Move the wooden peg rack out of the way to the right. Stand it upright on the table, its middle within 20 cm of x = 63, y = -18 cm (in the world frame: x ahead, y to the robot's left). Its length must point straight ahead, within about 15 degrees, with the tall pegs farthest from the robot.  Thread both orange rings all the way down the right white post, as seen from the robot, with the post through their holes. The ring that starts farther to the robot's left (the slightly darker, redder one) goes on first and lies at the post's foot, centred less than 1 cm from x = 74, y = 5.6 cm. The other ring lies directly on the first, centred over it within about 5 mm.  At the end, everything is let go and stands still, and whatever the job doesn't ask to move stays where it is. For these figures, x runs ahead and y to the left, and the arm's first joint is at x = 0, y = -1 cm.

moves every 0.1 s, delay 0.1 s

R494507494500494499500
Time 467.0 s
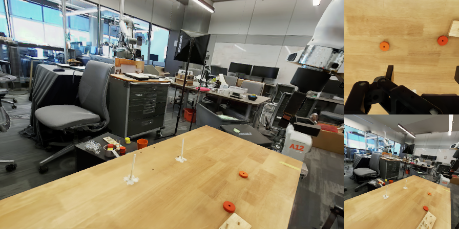C517 R589535368489599509436500423084e677423289

R488513488500488499500
R476526476500477498500
R467536469500469497500
R459545463500463496500
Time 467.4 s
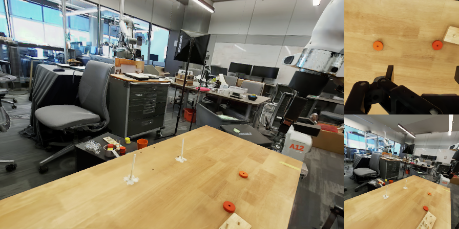C517 R585539363490599508447501415084e675423291

R456549461500460496500
R454550460500458496500
R452550461500457496500
R450549462499457496500
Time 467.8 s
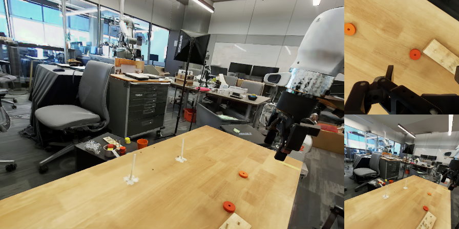C517 R574553350492600505484503401084e664422299

R448549463499458496500
R447550463499458496500
R446551462499458496500
R446555462499459497500
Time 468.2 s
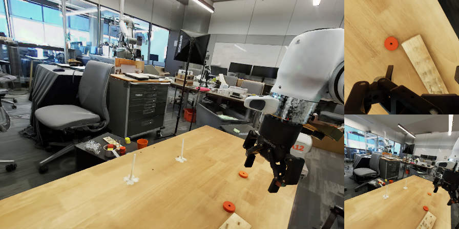C517 R562567337496600501527502404084e647425305

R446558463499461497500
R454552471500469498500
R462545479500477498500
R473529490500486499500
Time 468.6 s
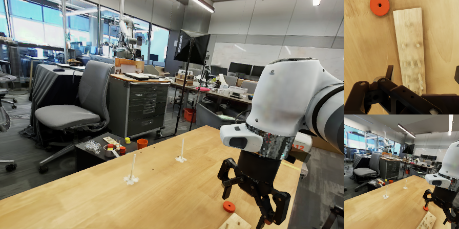C517 R550582325500600500560500420084e629432310

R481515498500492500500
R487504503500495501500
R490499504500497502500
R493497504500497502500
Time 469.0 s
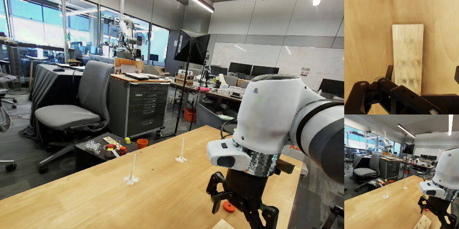C517 R546588322501600500566499425084e622437312

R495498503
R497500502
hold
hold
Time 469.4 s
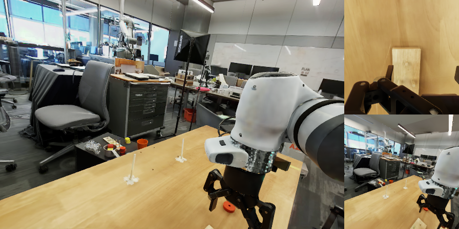C517 R544587323500600500567500426084e622437312

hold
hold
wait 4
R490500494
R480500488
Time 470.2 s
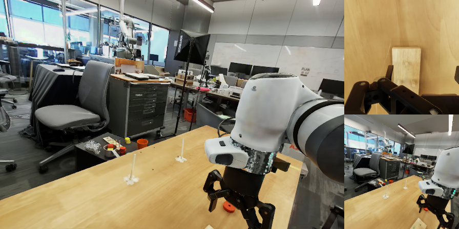C517 R544587323500600499568500426084e621437312

R466500479
R456501472
R451503468
R449505467501501497500
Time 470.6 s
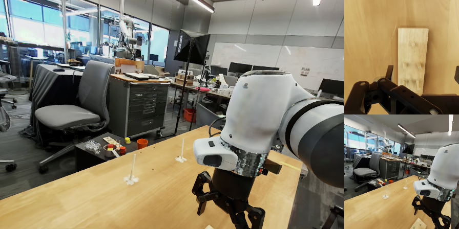C517 R534587318497600499569501427084e618439312

R463515477501501496500
R476524486501501496500
R490530495501502496500
R497532500501502496500
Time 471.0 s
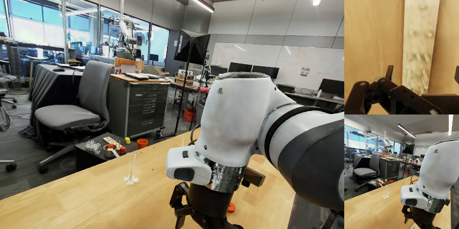C517 R523590310497600499570501428084e610445310

R499530502501502497500
R499527502502502499500
R498523502502502500500
R498520502502502500500
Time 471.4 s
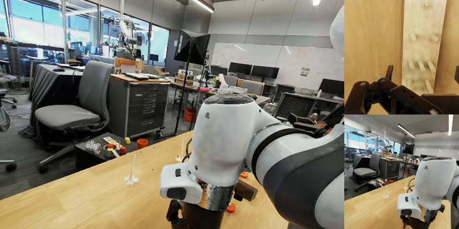C517 R523599310500600498570499428084e605451311

R498513502502502500500
R498507502502502500500
R498502502503502500500
R498500502503502499500
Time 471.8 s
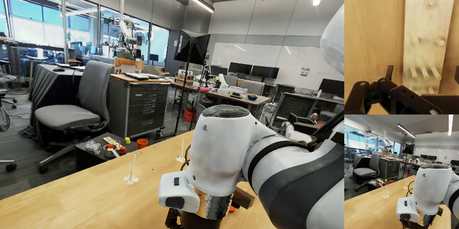C517 R523603310500600497569498428084e603454312

R499499501503502499500
R500500501502502499500
R501500501502502499460
R501500501501501499460
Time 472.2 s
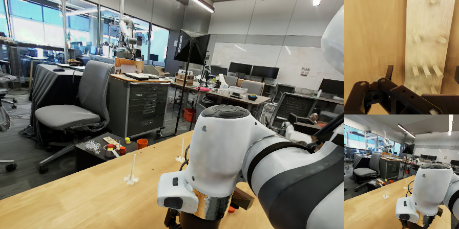C517 R522603310499600499569500427083e603454311

R501499501501501499460
R501499501500500499460
R502499501500500499460
R502499501500500499460
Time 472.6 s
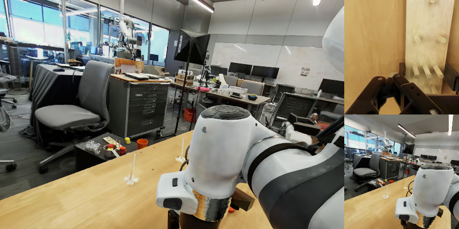C517 R522603310499600500568500427054e603454310

R502488500500500499460
R502477500500500499460
R507463511500503500460
R513451520500507500490
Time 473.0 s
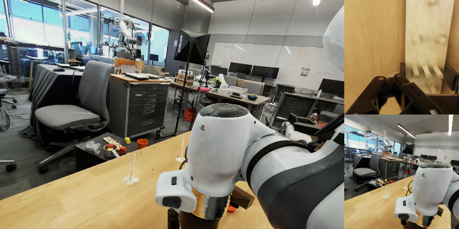C517 R522601311500600500568500427053e604453311

R525458540499514500490
R538469554499519500490
R546481563498522500490
R549489565498524500490
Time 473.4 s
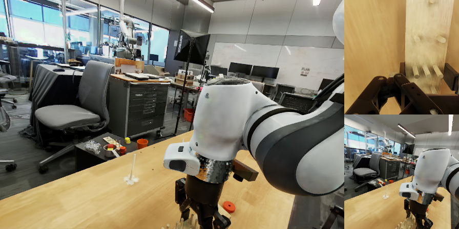C517 R525592324501600502558501419053e610447313

R547491563498525501490
R544491561498525503490
R541490560498525504490
R539490560499525504490
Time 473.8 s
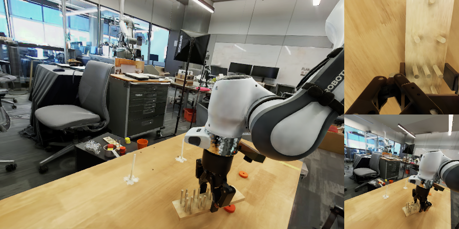C517 R539591346503600501536500407053e615444320

R538491561499525504490
R537492561499525504490
R536493561499524504490
R536494562500524504490
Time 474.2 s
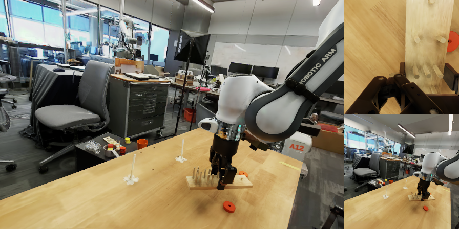C517 R551590367503600500512500401053e620442326

R535495563500525504490
R532496564500525504490
R530498565500525504490
R529501566500525503490
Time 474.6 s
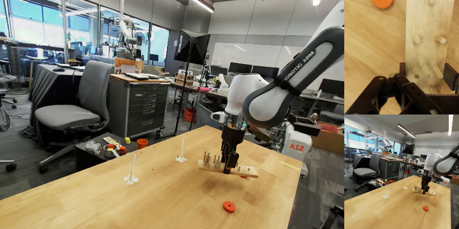C517 R563589388502600501488501401053e624443332

R529505567499525503490
R529507567499525502490
R528508568498525502490
R528508569498525502490
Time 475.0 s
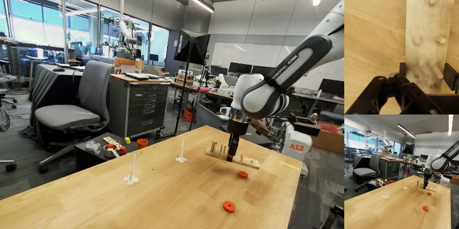C517 R574589409502600502463502407053e626446339

R527508569498525502490
R527508570499525502490
R523514563499522503490
R519519556499520503490
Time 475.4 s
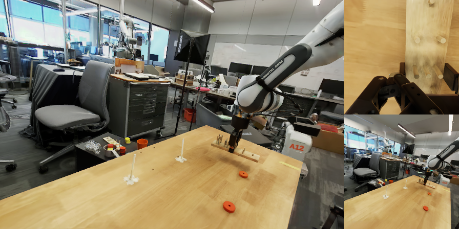C517 R586591430502600501442502419053e627452347

R509526537498513503490
R501530522498508502490
R494530510498505502490
R491527504499503503490
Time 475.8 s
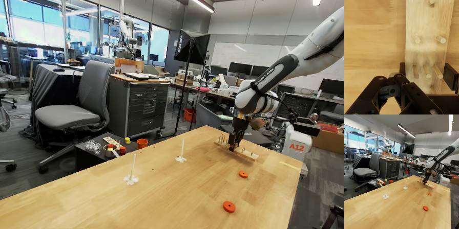C517 R591597441503600501432502427053e627459354

R491520502499502503490
R491514502500502504490
R491508503500502504490
R492506503500502504490
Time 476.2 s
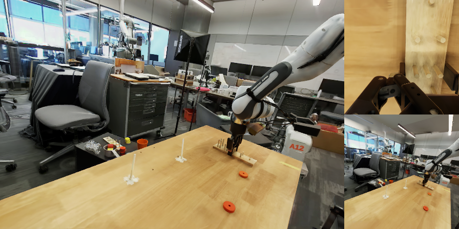C517 R591602441504600500431502427054e625464356

R492505502500501504490
R493505501500501504490
R493505501500501504490
R493505501500501504490
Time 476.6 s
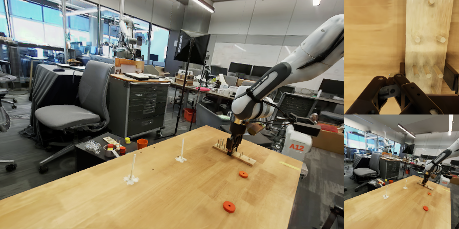C517 R591603442503600500431502428054e625464357

R494504501500501504490
R495504501501500503490
R497504501
R498504501
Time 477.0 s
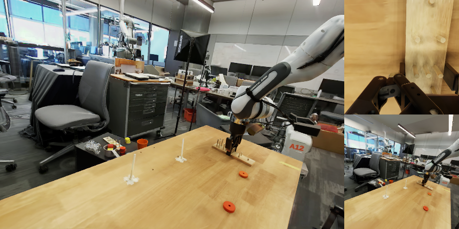C517 R590603442501600499430500429054e626464357

R499504500
R500504499
R500504499
R500504499
R500504499
R500504499
R500504499
R500504499
R500504499
R500503499500499500524
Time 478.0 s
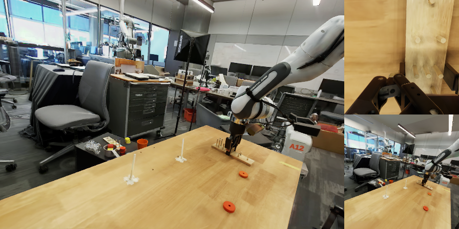C517 R589603442500600500430500429054e626464357

R500503499500499500524
R500503499500499500524
R501501499500499500518
R502486501500500500510
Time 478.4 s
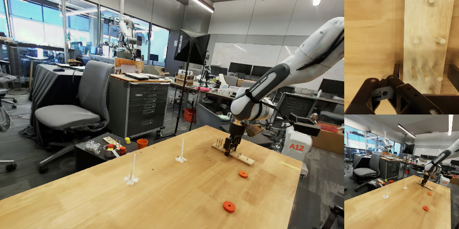C517 R589605442500600500430500428072e626465357

R502471501
R501448498
R502429493
R497434466499500499490
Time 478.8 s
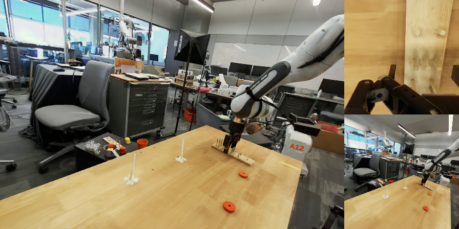C517 R587599444498600502430500428078e626463356

R494447439499500499490
R491470415499500498492
R488487403500501498500
R487497402502502499500
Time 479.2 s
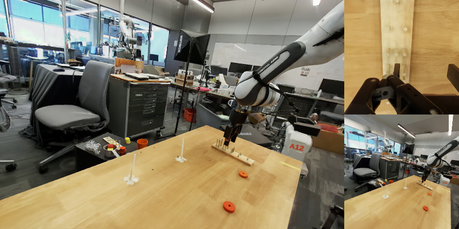C517 R581587432495600502431498427067e628452348

R488500403503502500500
R489499405503502500500
R489497407503502501500
R489496409503502501500
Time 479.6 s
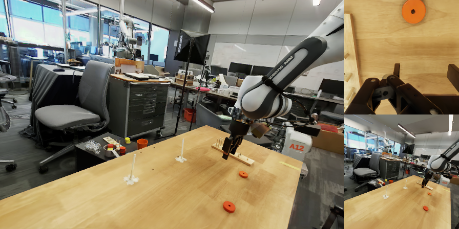C517 R572590406494600504431499427067e625445337

R488496410503502502500
R488496411503502502500
R488497412503502502500
R488497417503502501500
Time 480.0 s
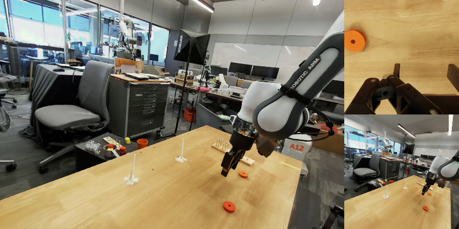C517 R564592381491599507431499427067e622441326

R489497421503502501500
R494496438503502501500
R499495453
R506493475
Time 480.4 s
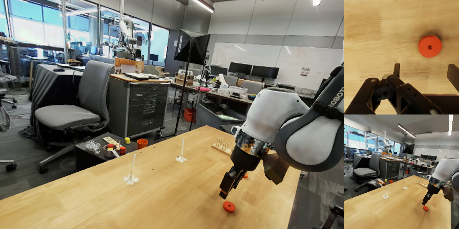C517 R557594358489599509431499427067e619440317

R510492490
R512491499
R512491501
R511491499
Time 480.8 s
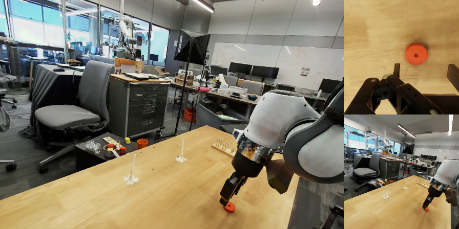C517 R556595354489599510431499428067e618440314

R510491498
R509492497
R506493496
R504496497
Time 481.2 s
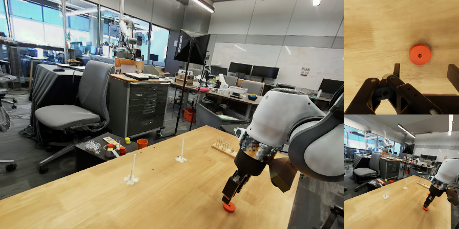C517 R558593354489599511430500428067e620438313

R502499498
hold
R500502501
R499502501
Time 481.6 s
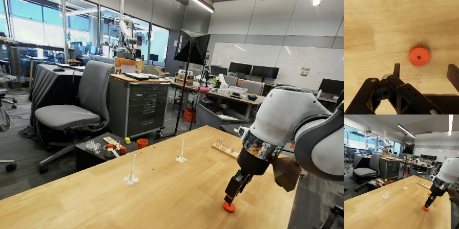C517 R559592353489599511430500429067e621437312

R499502501
R499502501
R499502501
R499502501
R498502501
R498501501
R498501502
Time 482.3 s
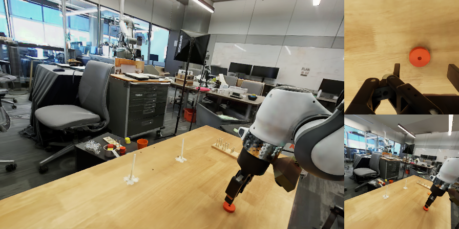C517 R559592353489599511430500429067e621437312

R498501502
R499502501
R500502501
hold
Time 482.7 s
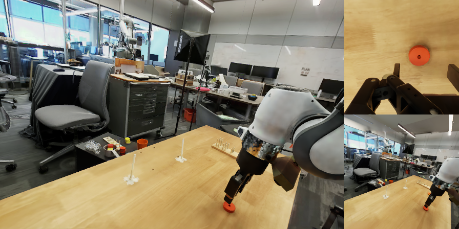C517 R559592353489599511430500429067e621437312

hold
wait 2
R500508500
R500516500
R500524500
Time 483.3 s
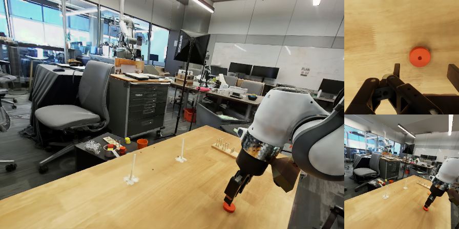C517 R559593353490599510430501429067e620438313

R498529499
R496527499
R495523499
R494514500
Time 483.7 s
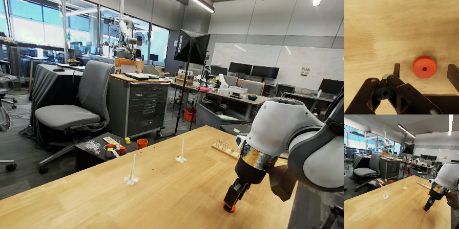C517 R560600353492599510430502429067e616442315

R494507500500500503500
R494502500500500503500
R495500499500500503500
R496499499501499503500
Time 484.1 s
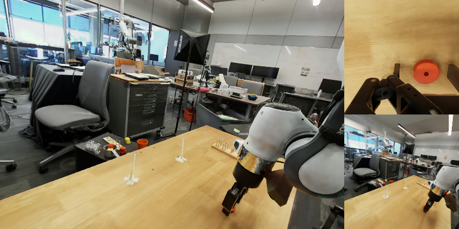C517 R560603353492599510430501429067e613444316

R496500498501499503500
R498500498500499502460
R500500498500500501460
R502500500500500501460
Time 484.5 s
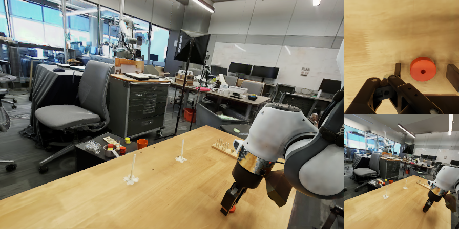C517 R558603353490599510430500428061e613445317

R502499500500500501460
R502499499500500500460
R503499498500500499462
R502487498500500499464
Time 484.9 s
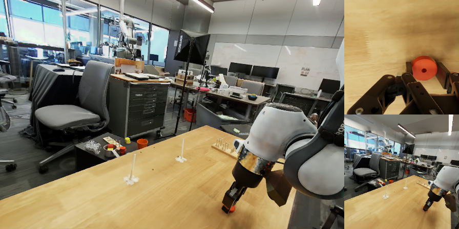C517 R558603354489599511430500428036e613444317

R502474498500500499464
R494456513500500500464
R486441527501501501490
R476440548501500502490
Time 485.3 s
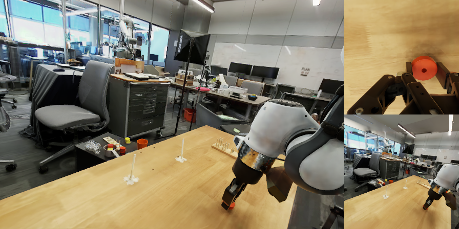C517 R557598355488599512430500428036e616442316

R467446563502500503490
R462456573502499503490
R460464579502499503490
R458469580502499503490
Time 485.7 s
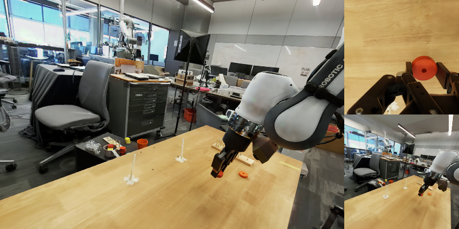C517 R548582372482597514430497429036e622438318

R454473579502500503490
R451477577502500503490
R450480575502499502490
R451488571501499501490
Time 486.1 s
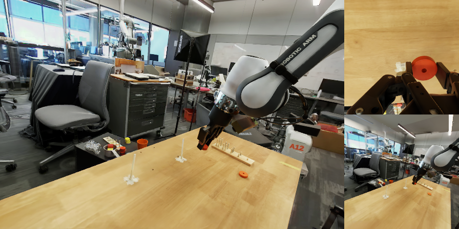C517 R537572396477596518430497429036e621441326

R452495569
R459502558
R464506548
R474507531
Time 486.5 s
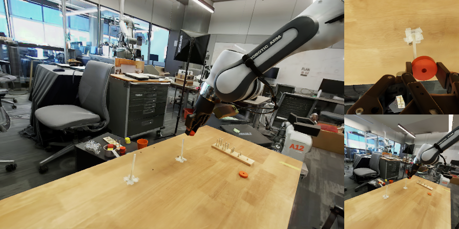C517 R527569415475595520430497429036e616449333

R481505517
R487502508
R491499503
R494497502
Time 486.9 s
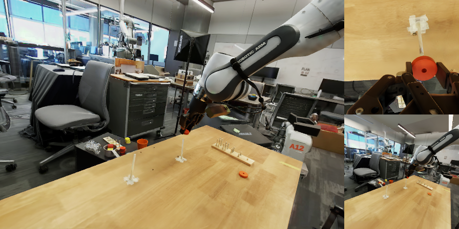C517 R522572420476595519430497428036e613455337

R497497502
R499498501
hold
R502501500
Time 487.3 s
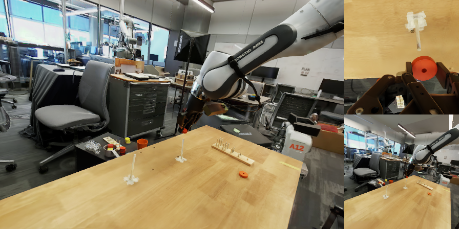C517 R520571421476595518431496428036e613456338

R502501500
R502500500
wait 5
R506506497498500502490
R510511494495500504490
R509511494495500504490
R507513494497499504490
R503512495499499503490
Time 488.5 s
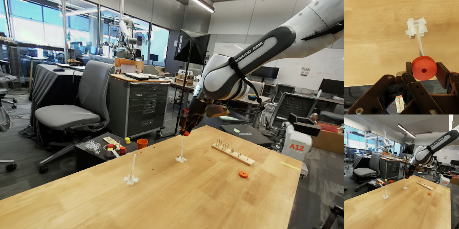C517 R523574420475596514430493429036e614457339

R499511494
R497511495
R496510497
R497508498
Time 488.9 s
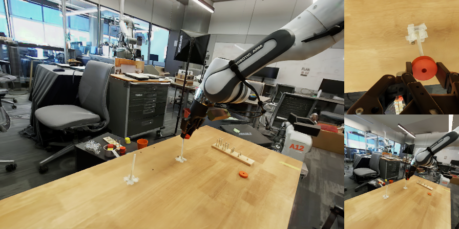C517 R524577419475596513431491428036e614457340

R497507499
R496506500501500503490
R496505501501500503490
R495505501
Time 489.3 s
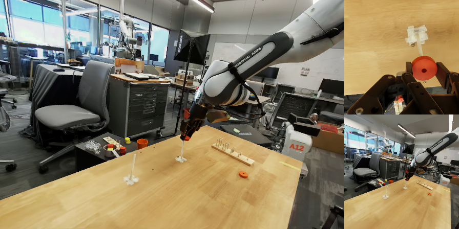C517 R524578419475596513431491428036e614458341

R494505502
R493506503
R492507503
R492507504
R492507504
R492507504
R492507503
R493507503
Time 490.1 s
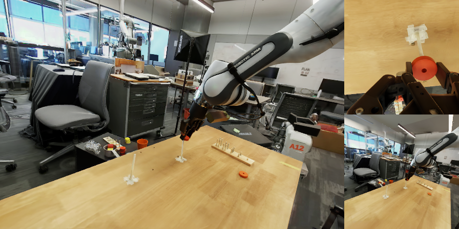C517 R523578419475596513431491428036e613458341

R494508502
R497507502
R498504501
R499502501
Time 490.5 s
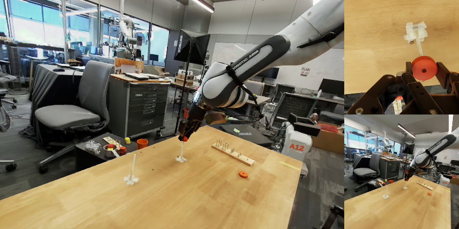C517 R522580419473595513431490428037e613460342

R499502501
R499502501
R499502501
R499502501
R499502501
R499502501
R499502501
R499502501
R499502501
R499503501495500494490
R499505500490499488490
R499506500485499482490
R500507499483499479490
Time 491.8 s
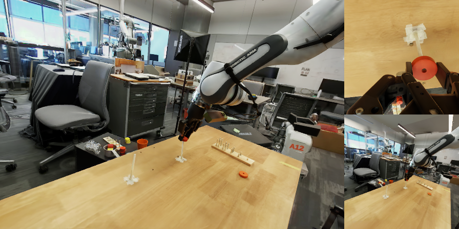C517 R522580419477597507431489428037e612462343

R500510499488500483490
R501512498494501488490
R501518498499502492490
R501519497501502495490
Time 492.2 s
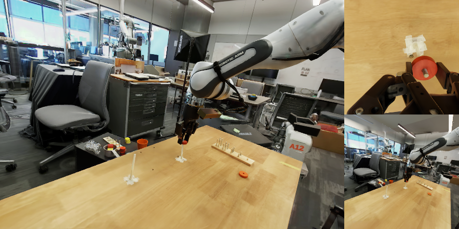C517 R522585418489599494432488428036e609472347

R501518497501502496490
R501518498502502496490
R501513499502502497490
R500509499503502497490
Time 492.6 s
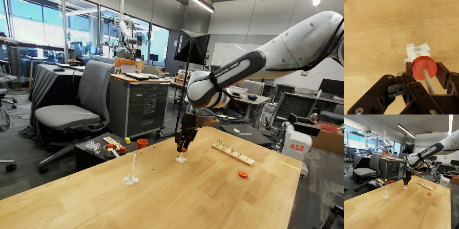C517 R523594417491599493432489428036e607477348

R500501500503502498490
R500496501503502498490
R500496501503502498490
R500496501503502498490
R500496501503502498490
R500496501503502498490
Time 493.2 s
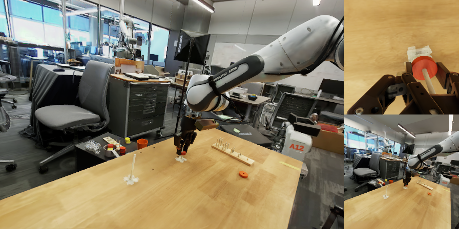C517 R523596417491599493432489428036e607478348

R500496501502502498490
R500496501502502498490
R500496501502502498490
R500496501502501498490
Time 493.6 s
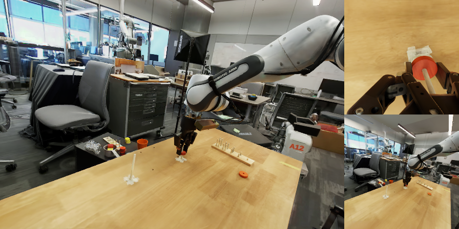C517 R523596417491599493431489428036e607478348

R500496501503501498490
R500496501502501498490
R500496501
R500496501
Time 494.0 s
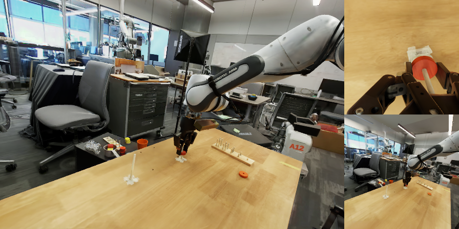C517 R523596417493600494430491429036e606478347

R500496501
R500496501501500500531
R500495501501500500531
R500495501500500500531
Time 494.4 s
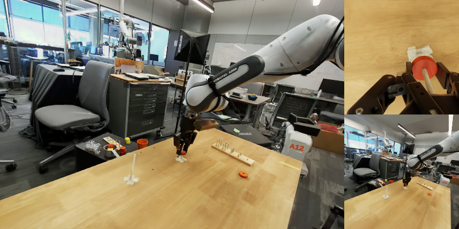C517 R522596417493600495430492429040e606478347

R503496500500500499524
R512491493499500499516
R519485486499500499507
R537478474
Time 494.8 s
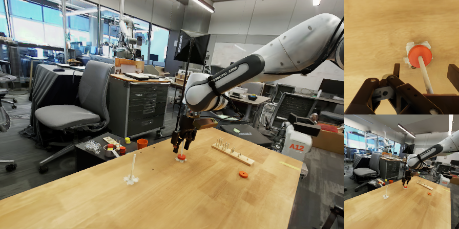C517 R522595417493600496430492429068e606477346

R553472465500500500500
R574479463502499500500
R589488463503499500500
R600497464504498500500
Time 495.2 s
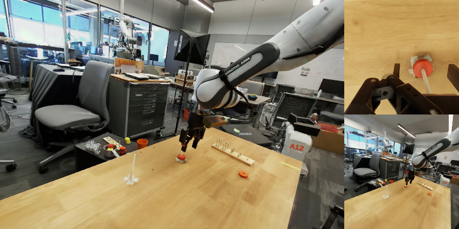C517 R532590413492600498429493430068e611464343

R603502465505498501500
R602503466505497502500
R600502467505497502500
R594501468504497502500
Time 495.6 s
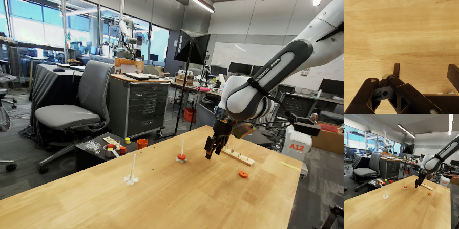C517 R559592407492600505429498430068e620450339

R589500469504498502500
R570498473503498503500
R554496476502498503500
R531494482501498503500
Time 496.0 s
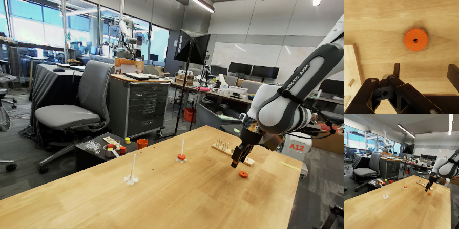C517 R583594402491599510429501430068e629442337

R516494487500498502500
R506494490
R502495492
R501496493
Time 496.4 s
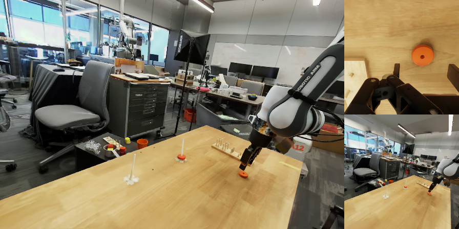C517 R589594400491599511429501430068e633440337

R502497494
R502497495
R502497497
R502498499
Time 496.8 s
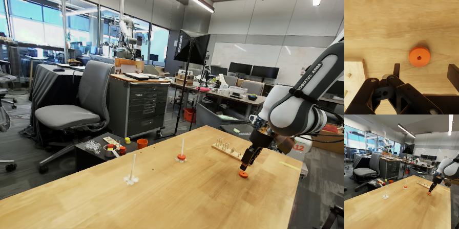C517 R589593399490599510430500429068e633439336

hold
hold
hold
hold
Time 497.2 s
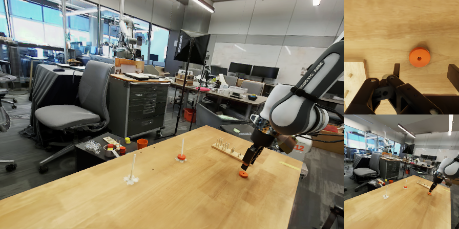C517 R589592398489599510430500428068e634439336

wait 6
R499509501
R499517501
R499526501
R499532501
R498530503
R497526505
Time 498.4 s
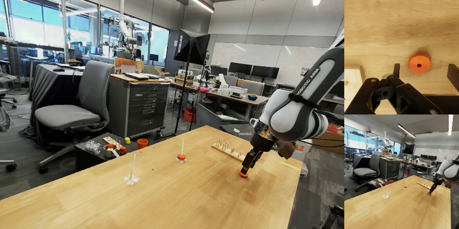C517 R590597397489599510430500429068e633441339

R496518506
R496511506
R496506506
R496504505
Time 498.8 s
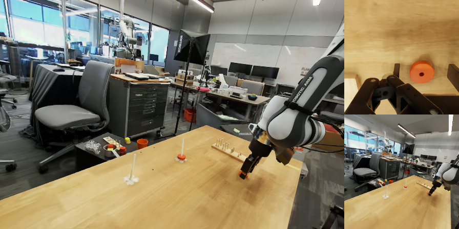C517 R590602397490599510430500429068e631445342

R496504505
R497504504
R498504504500499500460
R499503503500499500460
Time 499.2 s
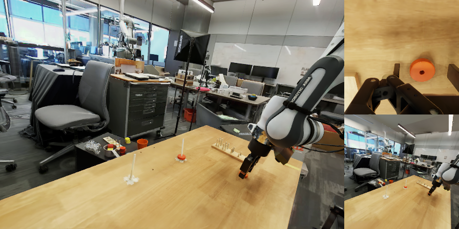C517 R589602398489599510430500429066e630445342

R499502502500500500460
R499501500500500500460
R500499499500500500460
R500499498500500500462
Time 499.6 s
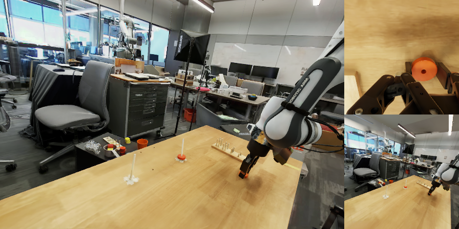C517 R589603399489599510430500428037e630446343

R500488498500500500464
R500476499500500500464
R487457503500500501464
R475441506500500502490
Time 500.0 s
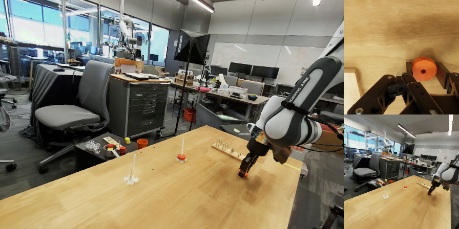C517 R588601400488599511430500428036e631445342

R455440511500500503490
R440445515500501504490
R432455518499501505490
R429464521499502504490
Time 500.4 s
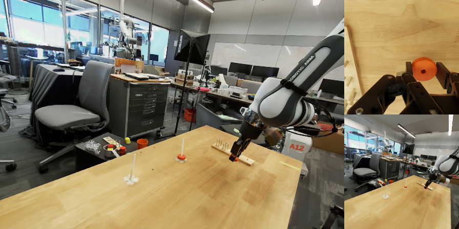C517 R573586404483598513432497427036e632440336

R428469524499502504490
R425472526499502504490
R424477527499502504490
R424480527499502504490
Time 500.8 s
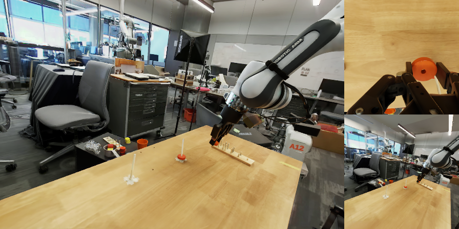C517 R551574411476596514432493427036e628442335

R427489526
R431496525
R442503522
R453507519
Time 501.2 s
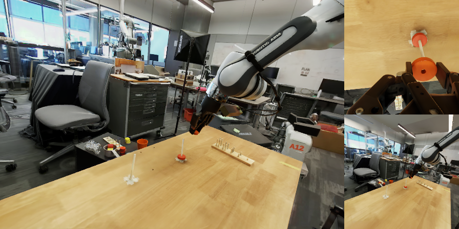C517 R530569417471595513432489428036e621449339

R472507515501501497490
R486505511501501497490
R496502507501501496490
R501500504501501496490
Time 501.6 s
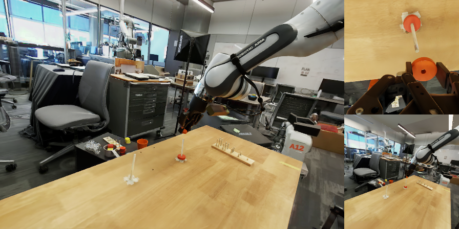C517 R520571420469594513432488427036e616456341

R503498503500501496490
R504498502500502496490
R503498501500502496490
hold
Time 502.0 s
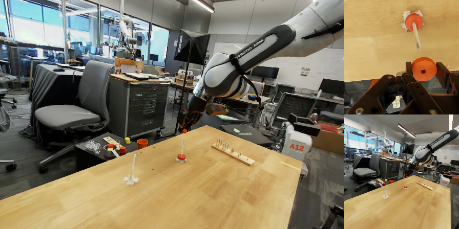C517 R521571421471595513432489428036e616457342

hold
hold
hold
hold
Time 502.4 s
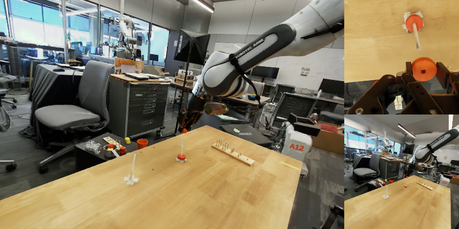C517 R520571421473595513431491429036e615457341

hold
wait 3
R505506495
R509510490
R510510489
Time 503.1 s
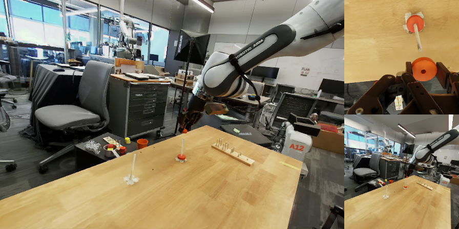C517 R521571421474596513431491429036e615457341

R509513490
R505512492
R503510494502499502490
R500509495502499502490
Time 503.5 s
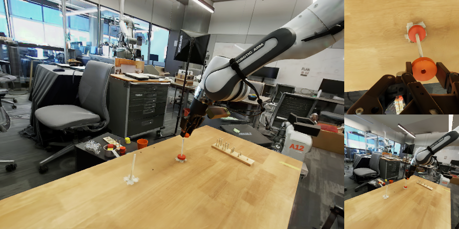C517 R524575419475596512430491429036e615457341

R499509496502499503490
R499506497502499503490
R498505497502499503490
R498504498502499503490
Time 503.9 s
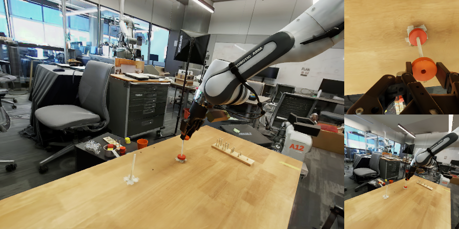C517 R524578419475596513430491429036e614458341

R497504498502499503490
R497504498502499503490
R496504499502499502490
R495505500
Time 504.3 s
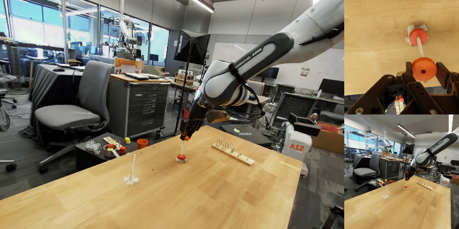C517 R524578419475596513430492429036e614458341

R494506500
R494506501
R494506501
R494507501
R495506501
R496506501
R497506500
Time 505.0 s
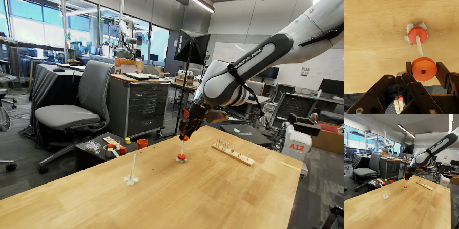C517 R523579419475596514430492429036e614459341

R498505500
hold
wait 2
R499502500494499495490
R499503501489499489490
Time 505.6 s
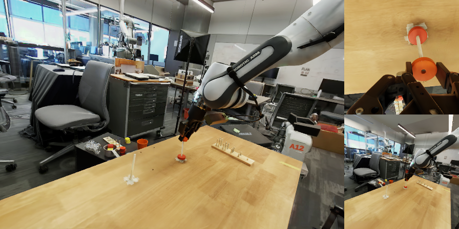C517 R522580419474596514431492428036e613460342

R500505500484499484490
R500506500482499480490
R500509499487501485490
R500511499492501490490
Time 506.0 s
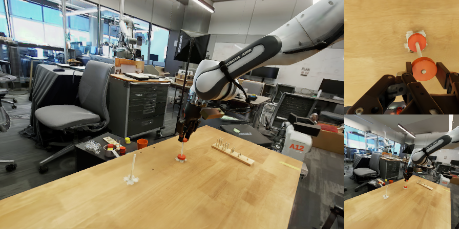C517 R522582419487599501432491428036e611466345

R501517498496502494490
R501519497498502496490
R501519497499502497490
R501519497499502498490
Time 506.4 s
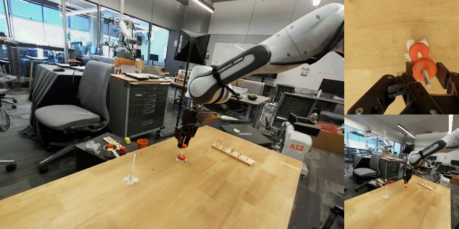C517 R523589417492600496431491428036e608473347

R500514498
R500511499
R500503500
R499497501
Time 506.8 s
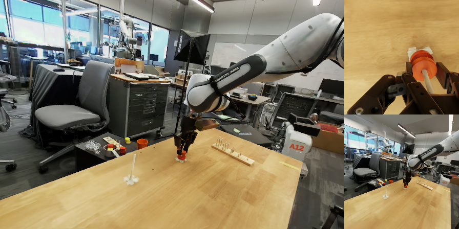C517 R523596416493600495432492428036e607477348

R500495501
R500495501
R500495501
R500495501
R500495501
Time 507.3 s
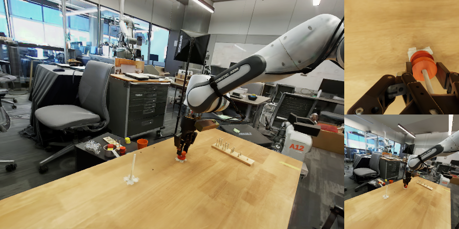C517 R523596416493600495431492428036e607477348

R500495501
R500495501
R500495501
R500495501
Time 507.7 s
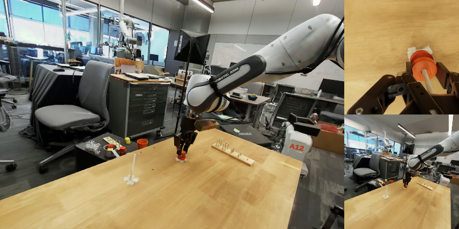C517 R523596416493600495430492429036e607477348

R500496501
R500497501
R500498500
hold
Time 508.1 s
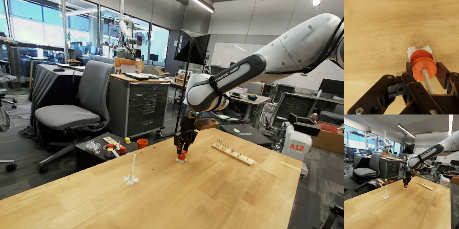C517 R523596417493600495430492429036e607477348

hold
R500498500501500500531
R500498500501500500531
R500498500501500500531
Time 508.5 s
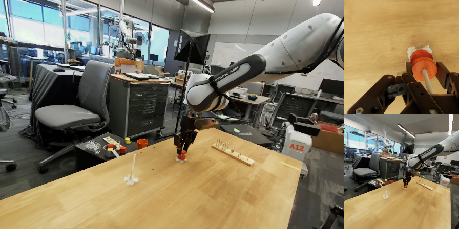C517 R523595417493600495430492429040e607477348

R501499499500500500524
R507493493499500499516
R512486489499500499507
R521468480
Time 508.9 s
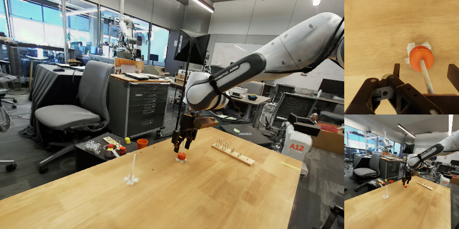C517 R522594417493600496430492429068e607476347

R530454472
R536444466
R540440462
R537450464
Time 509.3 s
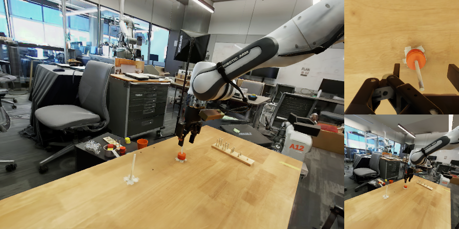C517 R526582413493600496430492429068e611465344

R534462467
R526480475
R519493482
R513501488
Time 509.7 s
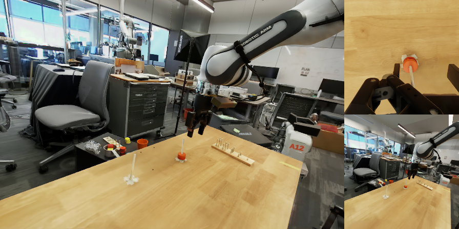C517 R533569407493600496430492429068e617452338

R509504492
R507504494
R504502496
R502499498
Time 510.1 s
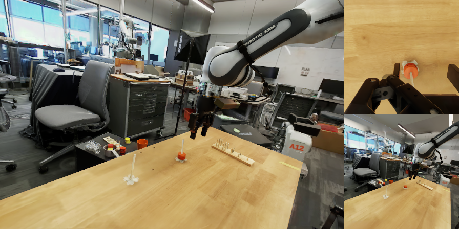C517 R535570405494600495430492429068e618450337

R501498499
R500498500
hold
hold
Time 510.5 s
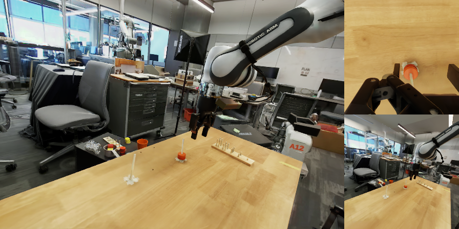C517 R536570404494600495430492429068e619450336

hold
hold
hold
hold
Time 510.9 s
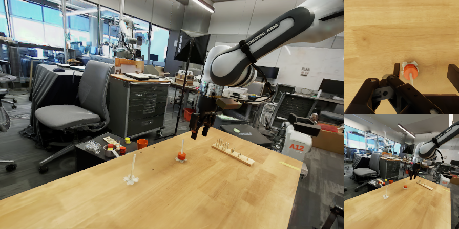C517 R536570404494600495430492429068e619449336

hold
hold
hold
hold
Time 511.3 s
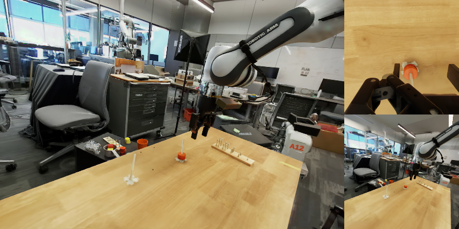C517 R536570404494600495430492429068e619449336

hold
hold
hold
hold
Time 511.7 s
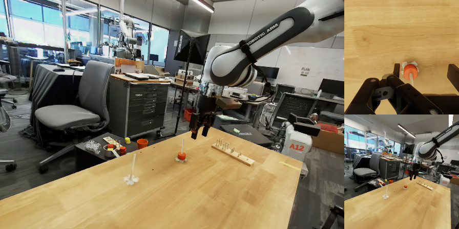C517 R536570404494600495430492429068e619449336

done
